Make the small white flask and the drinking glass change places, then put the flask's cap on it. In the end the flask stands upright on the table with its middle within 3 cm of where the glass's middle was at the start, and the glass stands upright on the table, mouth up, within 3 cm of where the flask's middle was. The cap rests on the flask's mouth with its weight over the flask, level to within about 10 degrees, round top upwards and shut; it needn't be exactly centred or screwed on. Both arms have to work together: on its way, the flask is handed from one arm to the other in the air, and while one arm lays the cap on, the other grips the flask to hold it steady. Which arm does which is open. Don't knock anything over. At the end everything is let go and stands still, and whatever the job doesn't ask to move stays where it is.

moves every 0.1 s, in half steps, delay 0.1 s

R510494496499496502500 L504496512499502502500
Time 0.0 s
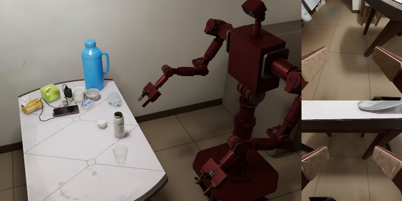C534 R484834727432567470462503592074e598798781 L564836538434568469459502591074e680797584 E500538

R522492500499496502500 L508490523498504504500
R543484496498492506500 L513486547497510507500
R560474490495486507500 L519480569496514509500
R579468487494480508500 L524476588495516511500
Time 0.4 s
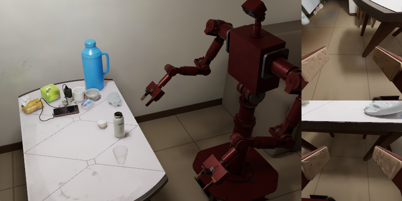C534 R492829724432563463454503589074e605798786 L566832548428564473466501594074e687798588 E500538

R589460485494478510500 L525470601494520515500
R593460485494478510500 L527470607496520516500
R593460485494478510500 L529470607498520516500
R593460485492478510500 L528470605498522516500
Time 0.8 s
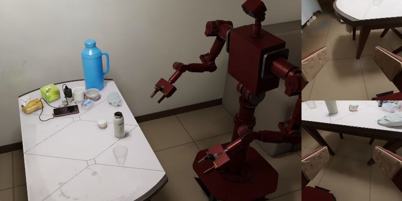C534 R513819719435554447438502579074e617797799 L570825571417553483481501598074e700798597 E500538

R593460485492478510500 L528470605498520516500
R593460485492478510500 L527470607498520514500
R592460482490476509500 L527470607500522515500
R591460484490476509500 L527468607502520516500
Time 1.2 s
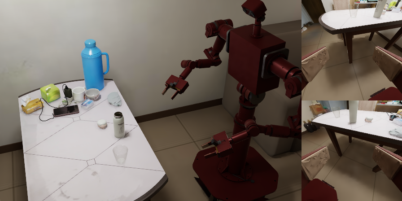C534 R534809714442544432424501565074e626791813 L575818596409542497497500600074e712795605 E500538

R591458484491478507500 L527470607500520515500
R577464487493482506500 L524474592501518513500
R566472488493484506500 L521478578502516512500
R546482493494488504500 L514484554501512509500
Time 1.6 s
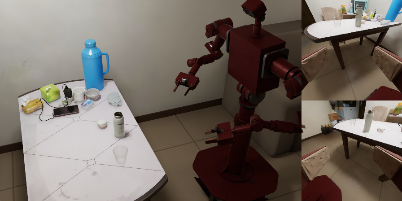C534 R552800710451536421415500553074e630785824 L580812616406531511511500599074e720793609 E500538

R527488498497494501500 L510490532500506504500
R510496502e511496500 L505496513
R498502504
R497504503
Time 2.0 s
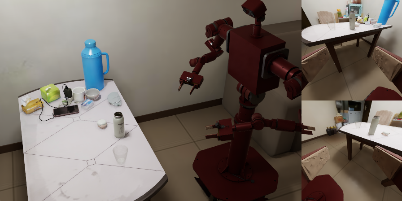C534 R556798709453534418413499549074e631783827 L581811621405529514514500599074e722792610 E500538

R496504505
R496502505
R496502505
R497502503
hold
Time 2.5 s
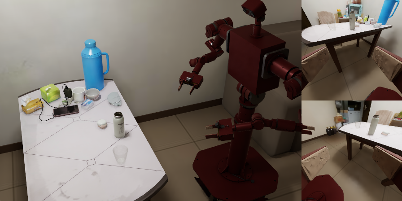C534 R556798709453534419413500550074e630783827 L581810621405529514514500599074e721792610 E500538

hold
B505500500
B510500500
B515500500
B518501500
B519501500
B519501500
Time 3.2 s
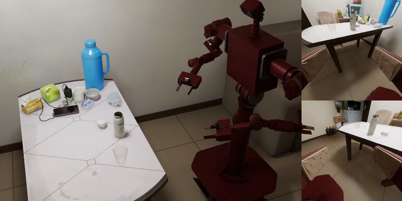C534 R552798708453534419413500550074e627783825 L577810619405529514514500599074e718792608 E500538

B519501500
B518501499
B518502499
B518502500
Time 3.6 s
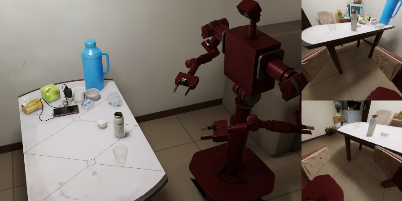C534 R547798706453534419413500550074e622783823 L572810617405529514514500599074e713792606 E500538

B519502500
B519502500
B519502499
B519501499
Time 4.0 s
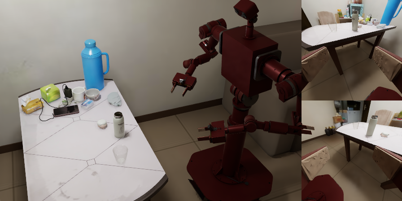C534 R543798704453534419413500550074e618783821 L568810615405529514514500599074e709792604 E500538

B519501500
B519501500
B519502500
B518502499
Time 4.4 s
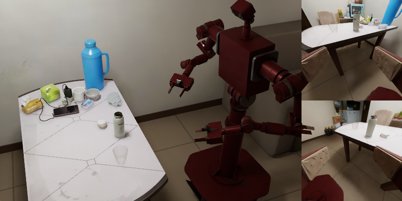C534 R538798701453534419413500550074e613783819 L563810613405529514514500599074e704792602 E500538

B518502499
B518502500
B519502500
B519502499
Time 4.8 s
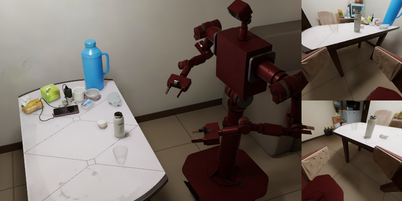C534 R534798699453534419413500550074e609783817 L559810611405529514514500599074e700792600 E500538

B519502499
B519501499
B519501499
B519501500
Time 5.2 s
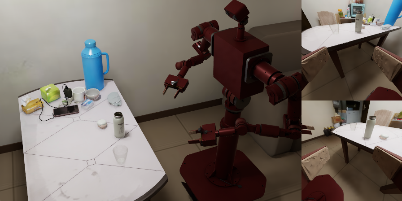C534 R529798697453534419413500550074e604783815 L554810609405529514515500599074e695792598 E500538

B519502500
B518502499
B518502499
B518502499
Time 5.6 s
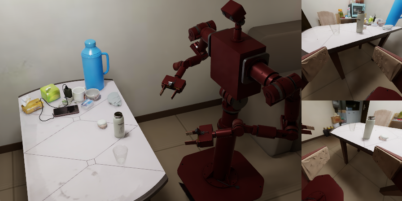C534 R524798695453534419413500550074e600783813 L549810607405529514515500599074e690792595 E500538

B519501499
B519501499
B519502500
B519502500
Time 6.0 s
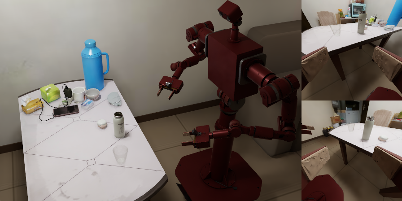C534 R520798693453534419414500550074e595783811 L544810605405529514515500599074e685792593 E500538

B519502499
B518502499
B518501500
B518501500
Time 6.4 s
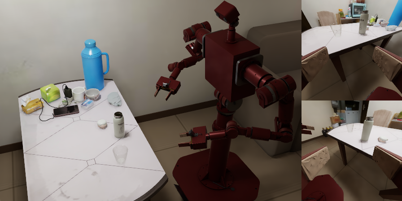C534 R515798691453534419414500550074e591783809 L540810603405529514515500599074e681792591 E500538

B519501499
B519502499
B519502499
B519502499
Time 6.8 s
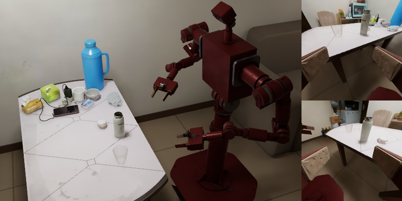C534 R511798689453534419414500550074e586783807 L535810601405529514515500599074e676792589 E500538

B519502500
B519502500
B519502499
B519502499
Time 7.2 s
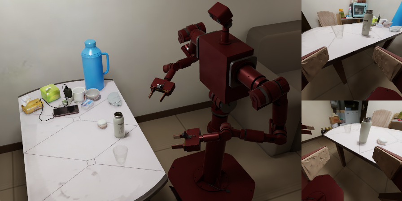C534 R506798687452534419414500550074e582783804 L530810599405529514515500599074e671792587 E500538

B518501499
B518501499
B518501500
B519502500
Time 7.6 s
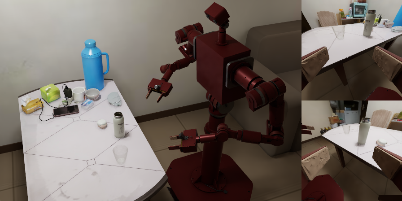C534 R501798685452534419414500551074e577783802 L525810596405529514515500599074e666792584 E500538

B519502499
B519502499
B519502499
B519502499
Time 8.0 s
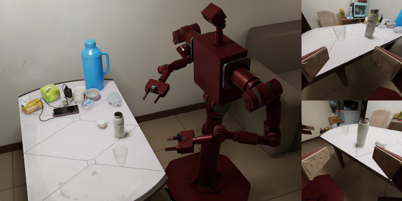C534 R497798683452534419414500551074e573783800 L521810595405529515515500599074e662792583 E500538

B519501500
B519501500
B518501499
B518502499
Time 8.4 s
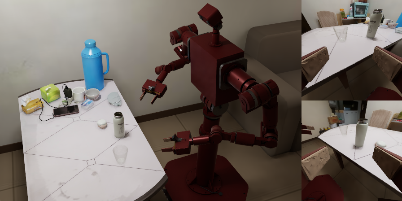C534 R492798681452534419414500551074e568783798 L516810593405529515515500599074e657792580 E500538

B518502500
B519502500
B519502499
B519502499
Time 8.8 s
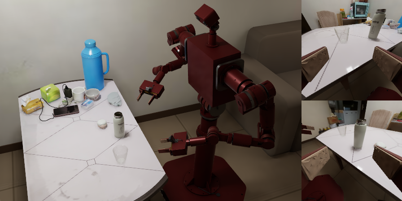C534 R488798679452534419414500551074e564783796 L512810591405529515515500599074e653792578 E500538

B519502499
B519501499
B518501499
B518501500
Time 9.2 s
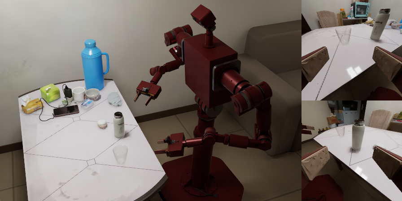C534 R483798677452534419414500551074e559783794 L507810589406529515515500599074e648792576 E500538

B518502500
B519502499
B519502499
B519502499
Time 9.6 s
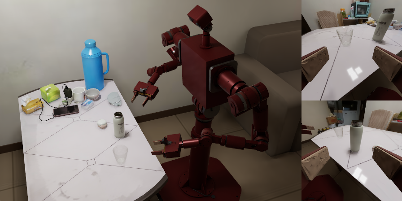C534 R478798675452534419414500551074e555783792 L502810587406529515515500599074e643792574 E500538

B519501499
B519501499
B519501500
B519502500
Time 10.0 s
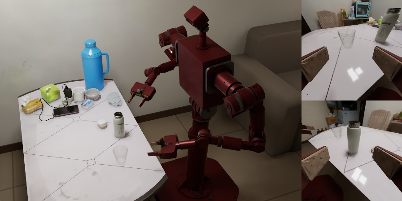C534 R474798673452534419414500551074e550783790 L498810585406529515516500599074e639792572 E500538

B519502499
B518502499
B518502499
B513501500
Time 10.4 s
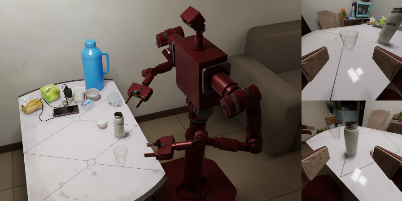C534 R469798671452534419414500551074e546783788 L493810583406529515516500599074e634792570 E500538

B509501500
hold
hold
hold
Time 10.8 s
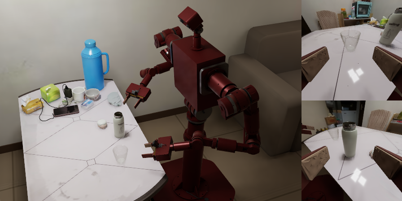C534 R467798671452534419414500551074e544783787 L491810582406529515516500599074e632792569 E500538

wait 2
R497504490 L493506501
R492508482 L486514503
R484512465497498501500 L471528503
R477516450 L458540503
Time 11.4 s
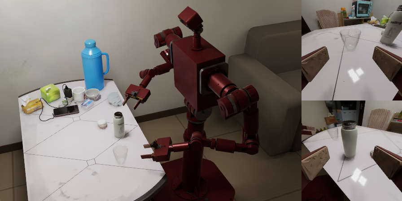C534 R466800667452534419414500551074e543786783 L488814582406530515516500599074e628793570 E500538

R478514452 L455542504
R482512458 L455542506
R488508476 L466528504
R494502489 L478516502
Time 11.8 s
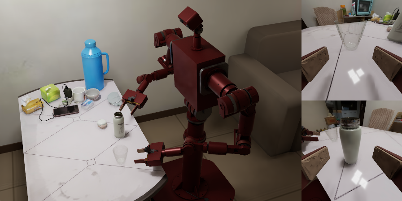C534 R462803658452533419414501551074e539791775 L479823583406530515516500599074e621795571 E500538

R497500497 L491508501
hold
hold
hold
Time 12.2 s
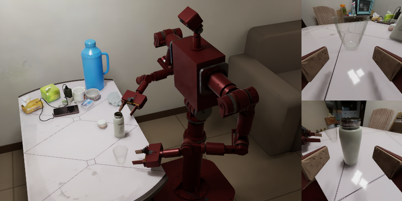C534 R461803658452534419414500551074e538792772 L478824583406530515516500599074e617796572 E500538

R497502492 L493504501
R494502487 L486506503
R488502476 L473508504
R482504465 L463512507
R479502461 L458510507
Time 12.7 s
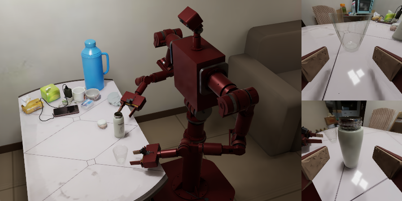C534 R459804653452534419414500551074e537794768 L473826584406530515516500599074e613796573 E500538

R479502461 L457508506
R480500464 L458502507
R481500467 L463500507
R483500472 L465500506
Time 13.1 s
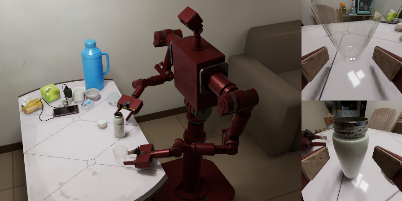C534 R454804645452534419414500551074e533797759 L464827585406530515516500599074e605797574 E500538

R484500474 L468500504
R490500483 L477500504
R494498489 L486498503
R498500495500498500477 L493500501502500501478
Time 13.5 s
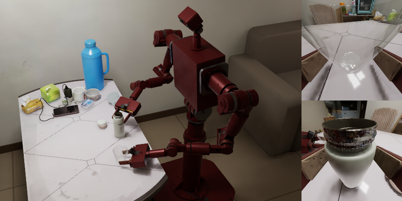C534 R452804641452534419414500551074e531799755 L459827586406529515516500599074e600797575 E500538

R501500498500498500477 L498500499502500501478
R500500500500500500487 L500500500500500500486
R500500500500500500487 L499500502500500500486
R500500500500500500487 L500500500500500500486
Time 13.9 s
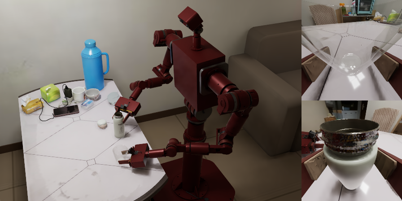C534 R452804641453533418413500550066e530799754 L459827586405529515516500599067e599797575 E500538

R500488500 L500494500
R500474500 L500488500
R500454500 L500476500
R498438499 L500468500
R498448499 L500474500e502502479
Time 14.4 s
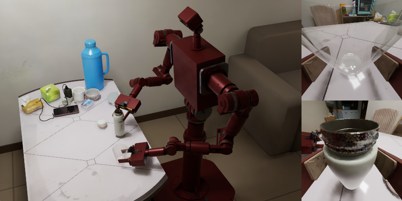C534 R452796641454535418413500549066e529799752 L459823586406529515516500599067e599798574 E500538

R500464500 L500482500e500502478
R500482500 L501492498
R500494500
hold
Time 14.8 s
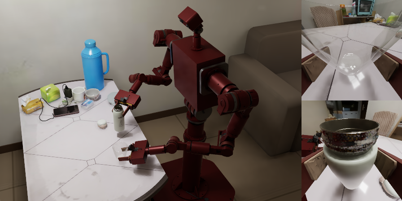C534 R452792641453534418413500550066e527799749 L459821586406530515515499599067e600798572 E500538

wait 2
R487498490500498500490
R473500483500496500490
R450498465500490500490 L499500502
R431496451500486500490 L499498504
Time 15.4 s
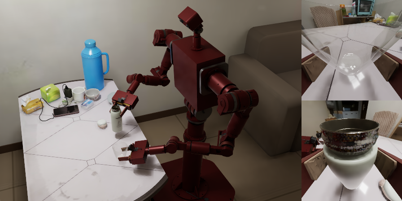C534 R447792637457535417411500546066e519799746 L459821586406530515516500599067e599798572 E500538

R427492441500486500490 L498500527500504500490
R430492433500486500490 L495500550
R450492420499486502490 L490498580500508500490
R467492409497486501490 L486498606500514500490e475492531
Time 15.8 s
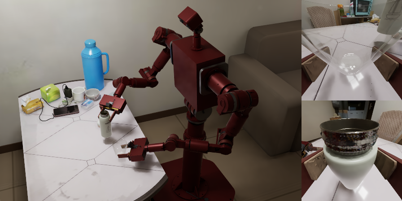C534 R432792623465535413407500537066e501795735 L457821597406529519520499598067e597797577 E500538

R483492401498486499490 L487498615500514500490e471490536
R493494398500486500490 L487498615500514500490
R496494417500488500490 L486498617500514500490
R495494436498492499490 L484496616500514500490
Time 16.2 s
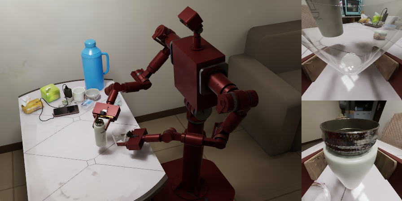C534 R430791602475535410404500527066e492790722 L455821622409530529530499595067e591794584 E500538

R498496462 L485498608500512500490
R500496485 L487502596497512503490
L492516564495510502490
L494524532495506502490
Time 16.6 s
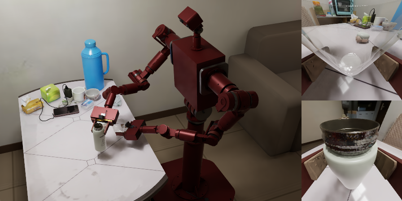C534 R429791597477535409403500525066e489788717 L452822642412530536538498593067e582792586 E500538

L496524516
L499522504495502502490
L498514499e473502459
L498506499e476502462
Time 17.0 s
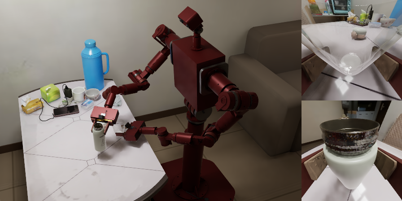C534 R429791597477535409403500525066e489788717 L452827644412530537539499592067e578792582 E500538

L499502497499500502514
L500500500499500502508
hold
hold
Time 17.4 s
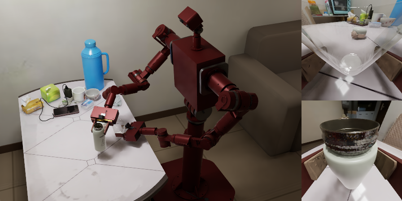C534 R429791597477535409403500525066e489788717 L452827644412529537539499592075e575792578 E500538

hold
hold
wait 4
L503500497
L509500495
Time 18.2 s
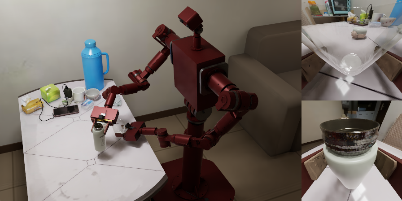C534 R429791597477535409403500525066e489788717 L452827644412529537539500592075e576793578 E500538

L521500491
L532498489
L549494481e545516468
L562488475e552518452
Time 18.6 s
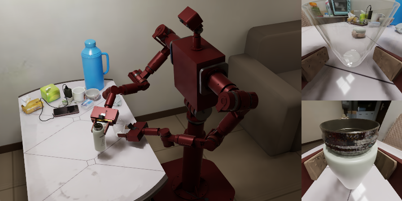C534 R429791597477534409403500525066e489788717 L459825641412528537539500592075e583795576 E500538

L556488462
L545482453
L510478437503498499500
L480480425
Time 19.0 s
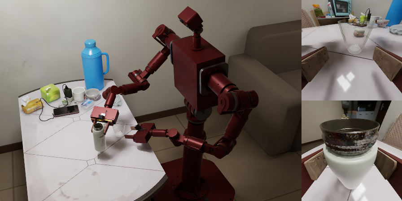C534 R429791597477534409403500525066e489788717 L467821631412529537539499592075e589797564 E500538

L457478414500496500500
L446476409
L442476408499498502500
L441476410
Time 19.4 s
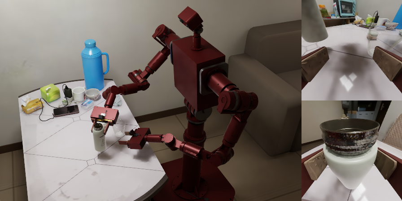C534 R429791597477534409403500525066e489788717 L456816612411529535536499593075e583795548 E500538

L447478416499498502500
L450478420499496502500e469480453
L466484445
L477488465
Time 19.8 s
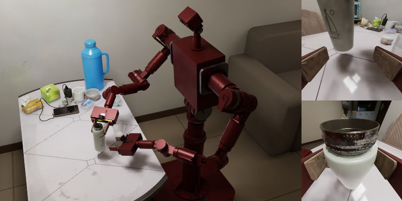C534 R429791597477534409403500525066e489788717 L446812596410528533534500594075e576791538 E500538

L490496483
L498498495
hold
hold
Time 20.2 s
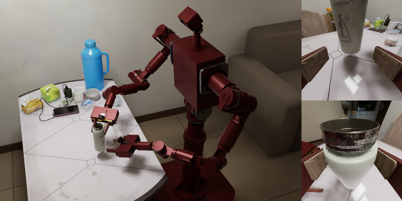C534 R429791597477534409403500525066e489788717 L445811594410528533535500594075e574790536 E500538

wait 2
L492500503
L483500506
L470498510
L459498511
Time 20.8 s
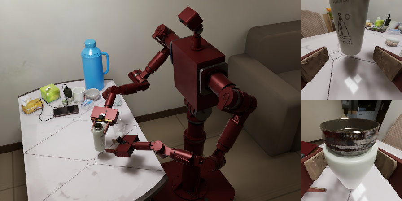C534 R429791597477534409403500525066e489788717 L442812594410528533534500594075e571789538 E500538

L457498515
L459500516
L464500516
L466498514
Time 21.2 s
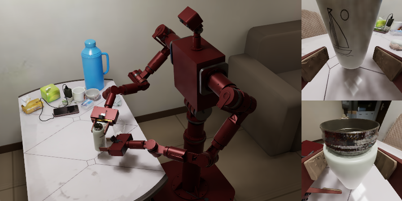C534 R429791597477534409403500525066e489788717 L433812598410528533535500594075e564788543 E500538

L475498509
L484498507
L492500503502500501477
L498500499502500501477
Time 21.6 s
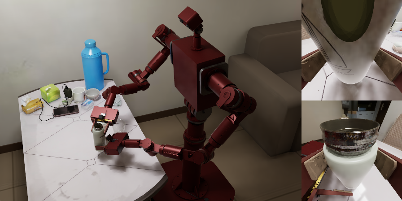C534 R429791597477534409403500525066e489788717 L429811599410527533535500594066e561787546 E500538

L500500500500500500487
L500500500500500500487
L500500500500500500487
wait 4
R500500500500498500514
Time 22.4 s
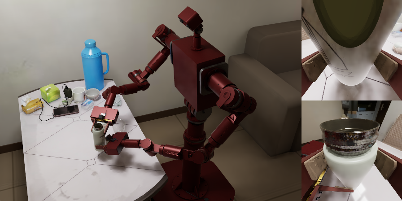C534 R429791597477534409403500525066e489788717 L429811599410527533535500594066e561787547 E500538

R502500501500498500509
hold
hold
hold
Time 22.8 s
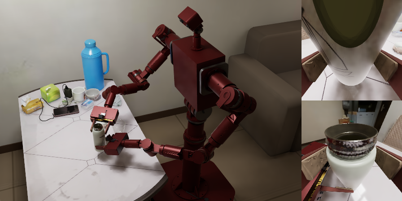C534 R430790597477534409403500524074e489788718 L429812599410528533534500594066e561787547 E500538

hold
R504500512
R506498524
R510498549 L503500497
R517498571 L508502497
R511510586504500500500 L531508487500496500490
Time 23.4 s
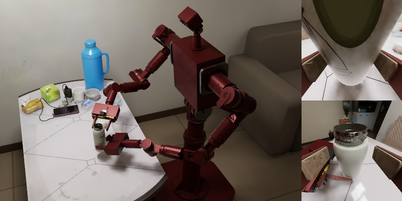C534 R432789609477534409403499524074e491791727 L431812598410527533534500594066e565789546 E500538

R504518592507498499500 L554514479500494500490
R495532599510496497500 L578524467500492500490
R488542605512496496500 L594526458501492498490
R486544606514496497500 L593534462501492498490
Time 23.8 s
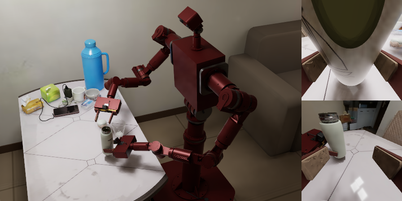C534 R431795628480540411402500522074e492792741 L445816593408527529530499595066e578793545 E500538

R488544605514496497500 L583532464500492500490
R485544608514496497500 L556536477
R486544606512494496500 L530536490
R485544606512494496500 L514528497
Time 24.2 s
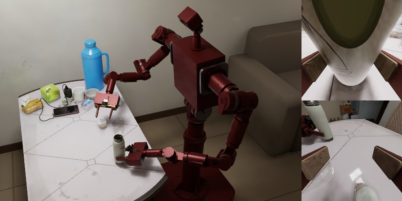C534 R428804651485550414401500517074e492790757 L457823586407527525526499597066e593797547 E500538

R487544607514496497500 L504524501
R488540601513496499500 L499514502
R488538594512496498500 L499504502
R490526567507498499500e507492525 L500504500
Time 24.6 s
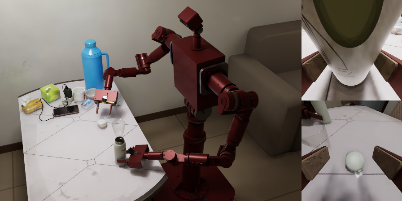C534 R426814673489558419401499513074e493787768 L458825586407527526526500596066e595798552 E500538

R494516543505498498500e506496513
R499508519
R500502506
hold
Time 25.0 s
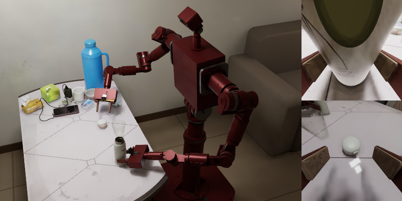C534 R425816679490560421401500513074e493786770 L458825586407526526527500596066e595798552 E500538

hold
R499506491
R499514482
R495526470500498500500
R493534458500496500500
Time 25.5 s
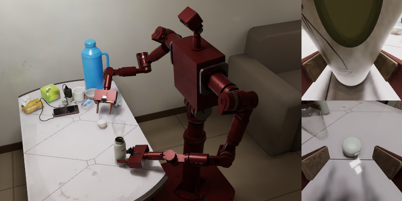C534 R424820675491560421401501512074e493787768 L458825586407526526527500596066e595798552 E500538

R495534459
R495532464
R497528469
R498526473
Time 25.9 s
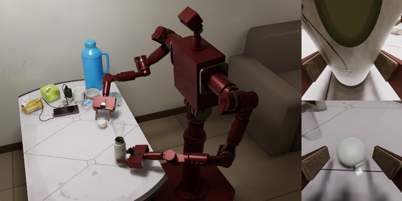C534 R423827667491560421401501511074e491789761 L458825586407526526526500596066e595798552 E500538

R497518481
R499510487
R500506496499498502472
R500502500500498500472
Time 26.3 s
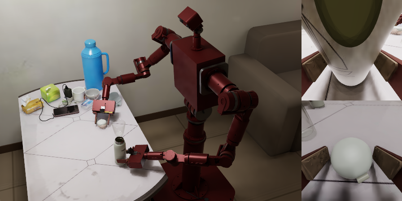C534 R423829664492560420401500510060e491789758 L458825586407526526526500596066e595798552 E500538

R500500500500500500487
R500500500500500500487
R500500500500500500487
R500488500
R500478500
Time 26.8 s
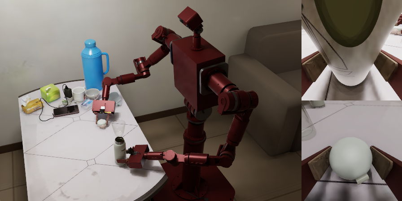C534 R423829664492560420401500510060e490789758 L458825586407526526526500596066e595798552 E500538

R499454502
R499434502
R499430502
R500432500
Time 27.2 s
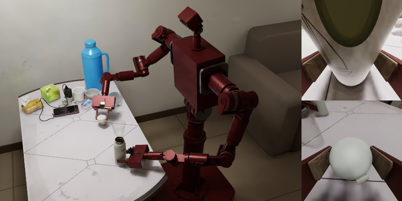C534 R424816664492560420401500510060e488787760 L458825586407526526526500596066e595798552 E500538

R498450499
R498468499
R499484502
R499496502
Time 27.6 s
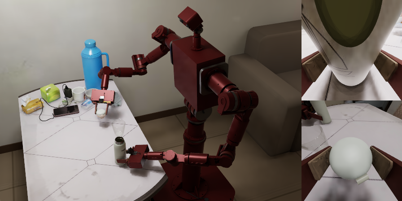C534 R423809664492560420400500510060e486786761 L458825586407526526526500596066e595798552 E500538

hold
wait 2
R507490492
R515482484502502501490
R528468468
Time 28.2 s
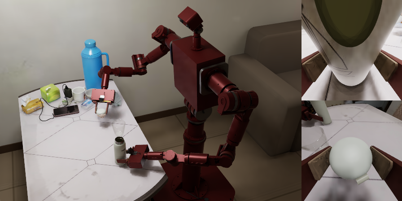C534 R425805662491561421401500511060e485786759 L458825586407526526526500596066e595798552 E500538

R538456455504502501490
R551454438506504502490
R560452425506504502490
R567462419506502502490
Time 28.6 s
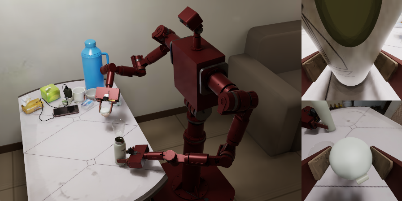C534 R435797650488563423401499514060e484786753 L458825586407526526526500596066e595798552 E500538

R570472416505504504490
R574476413505504504490
R574478413506504502490
R574478413506504502490
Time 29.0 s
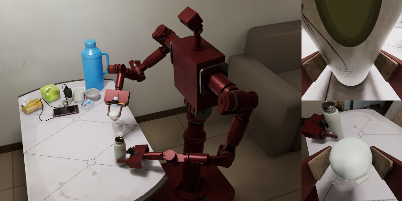C534 R453791629484567427402497519060e483787735 L458825586407526526526500596066e595798552 E500538

R574476411506504502490
R564480422506502502490
R555482434506502502490
R539486455
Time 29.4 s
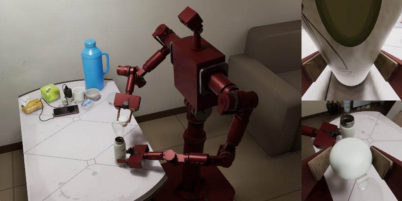C534 R465787615481569430402495521060e484786720 L458825586407526526526500596066e595798552 E500538

R527490470
R510498487e515502480
R503500497e512504492
hold
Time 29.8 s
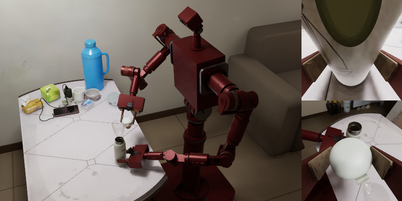C534 R468786611481569430402494521060e486785713 L458825586407526526526500596066e595798552 E500538

hold
hold
R494500487
R490500472
R484500448
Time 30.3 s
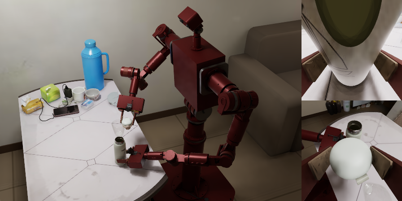C534 R467786609481570431402495521060e486784710 L458825586407526526526500596066e595798552 E500538

R477498428
R476498421
R474498421499502502490e510472437
R479502435e514478450
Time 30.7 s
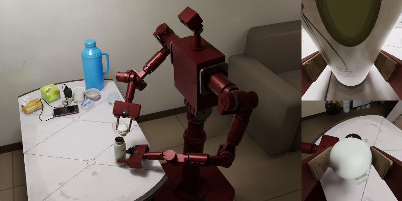C534 R461787592480570431403494522060e485779701 L458825586407526526526500596066e595798552 E500538

R488506450
R492510471
R497514486
R499512493
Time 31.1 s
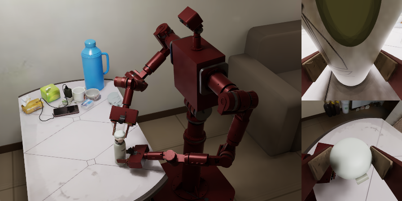C534 R459789585480569431403494522060e487776695 L458825586407526526526500596066e595798552 E500538

R501512498
R500508500
R500506500
R500504500501500498515
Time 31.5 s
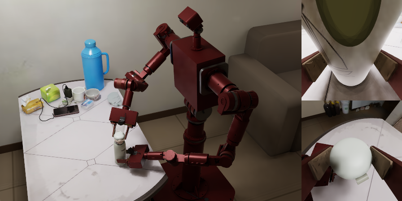C534 R459790584479569430403493522060e487777695 L458825586407526526526500596066e595798552 E500538

R500502500501500498515
hold
hold
hold
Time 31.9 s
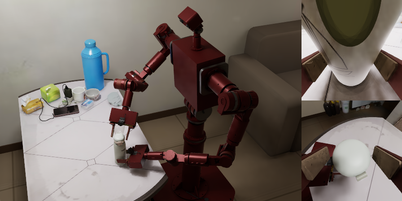C534 R459790585480569431403494522074e487777695 L458825586407526526526500596066e595798553 E500538

hold
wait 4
L500500500500498500514
L500500500500498500509
hold
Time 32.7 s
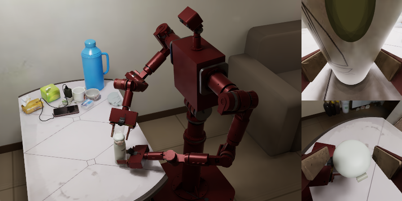C534 R459790585480569431403494522074e487777695 L458826586407527525526499597075e596798553 E500538

hold
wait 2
R503496508 L504500500
R505494515 L510500497
R508490529 L524498494
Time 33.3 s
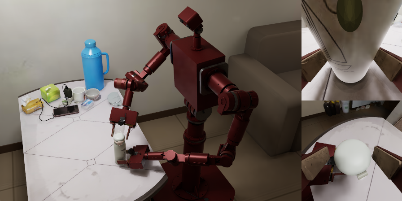C534 R460789587480569431403494522074e487778697 L460826586407527525525499597075e598798552 E500538

R511486541 L535496493
R515486553 L548484487
R518484563 L556470484
R520484573 L561450481499500502500
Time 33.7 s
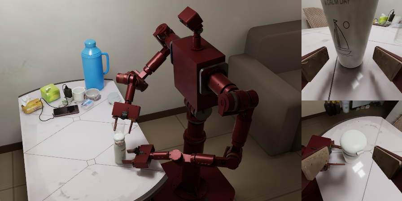C534 R463786597480569431403494522074e487781702 L468822584407527525525499597075e606796546 E500538

R520486579 L565434483500500504500
R517488565e514522534 L561430481502500505500
R515492553e514518523 L553434485500500504500
R509496532 L537452489
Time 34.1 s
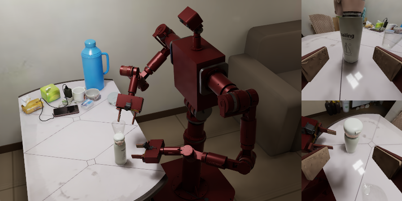C534 R467783612480569431403494522074e488785710 L482805580406523525525500597075e616792535 E500538

R504498512 L525470493501500503500
R500500504 L512486496e513496499
L503498499
hold
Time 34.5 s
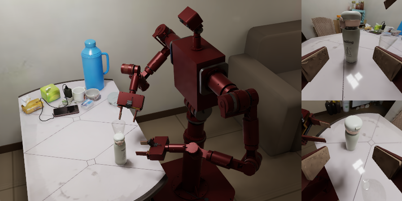C534 R467783614480570431403494522074e489786711 L484803579406522525525500597075e619791532 E500538

hold
hold
hold
hold
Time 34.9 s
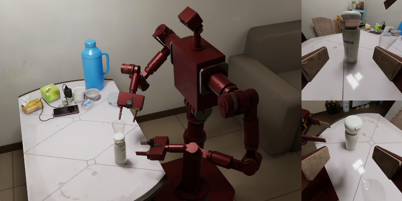C534 R467783614480570431403494522074e489786711 L484803579406522525525500597075e619791532 E500538

hold
hold
hold
hold
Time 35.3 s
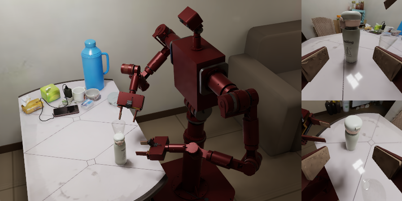C534 R467783614480570431403494522074e489786711 L484803579406522525525500597075e619791532 E500538

hold
hold
hold
hold
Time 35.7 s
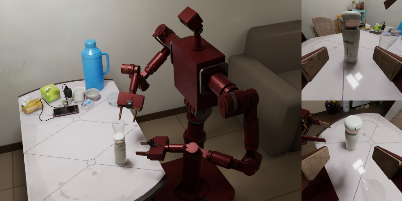C534 R467783614480570431403494522074e489786711 L484803579406522525525500597075e619791532 E500538

done
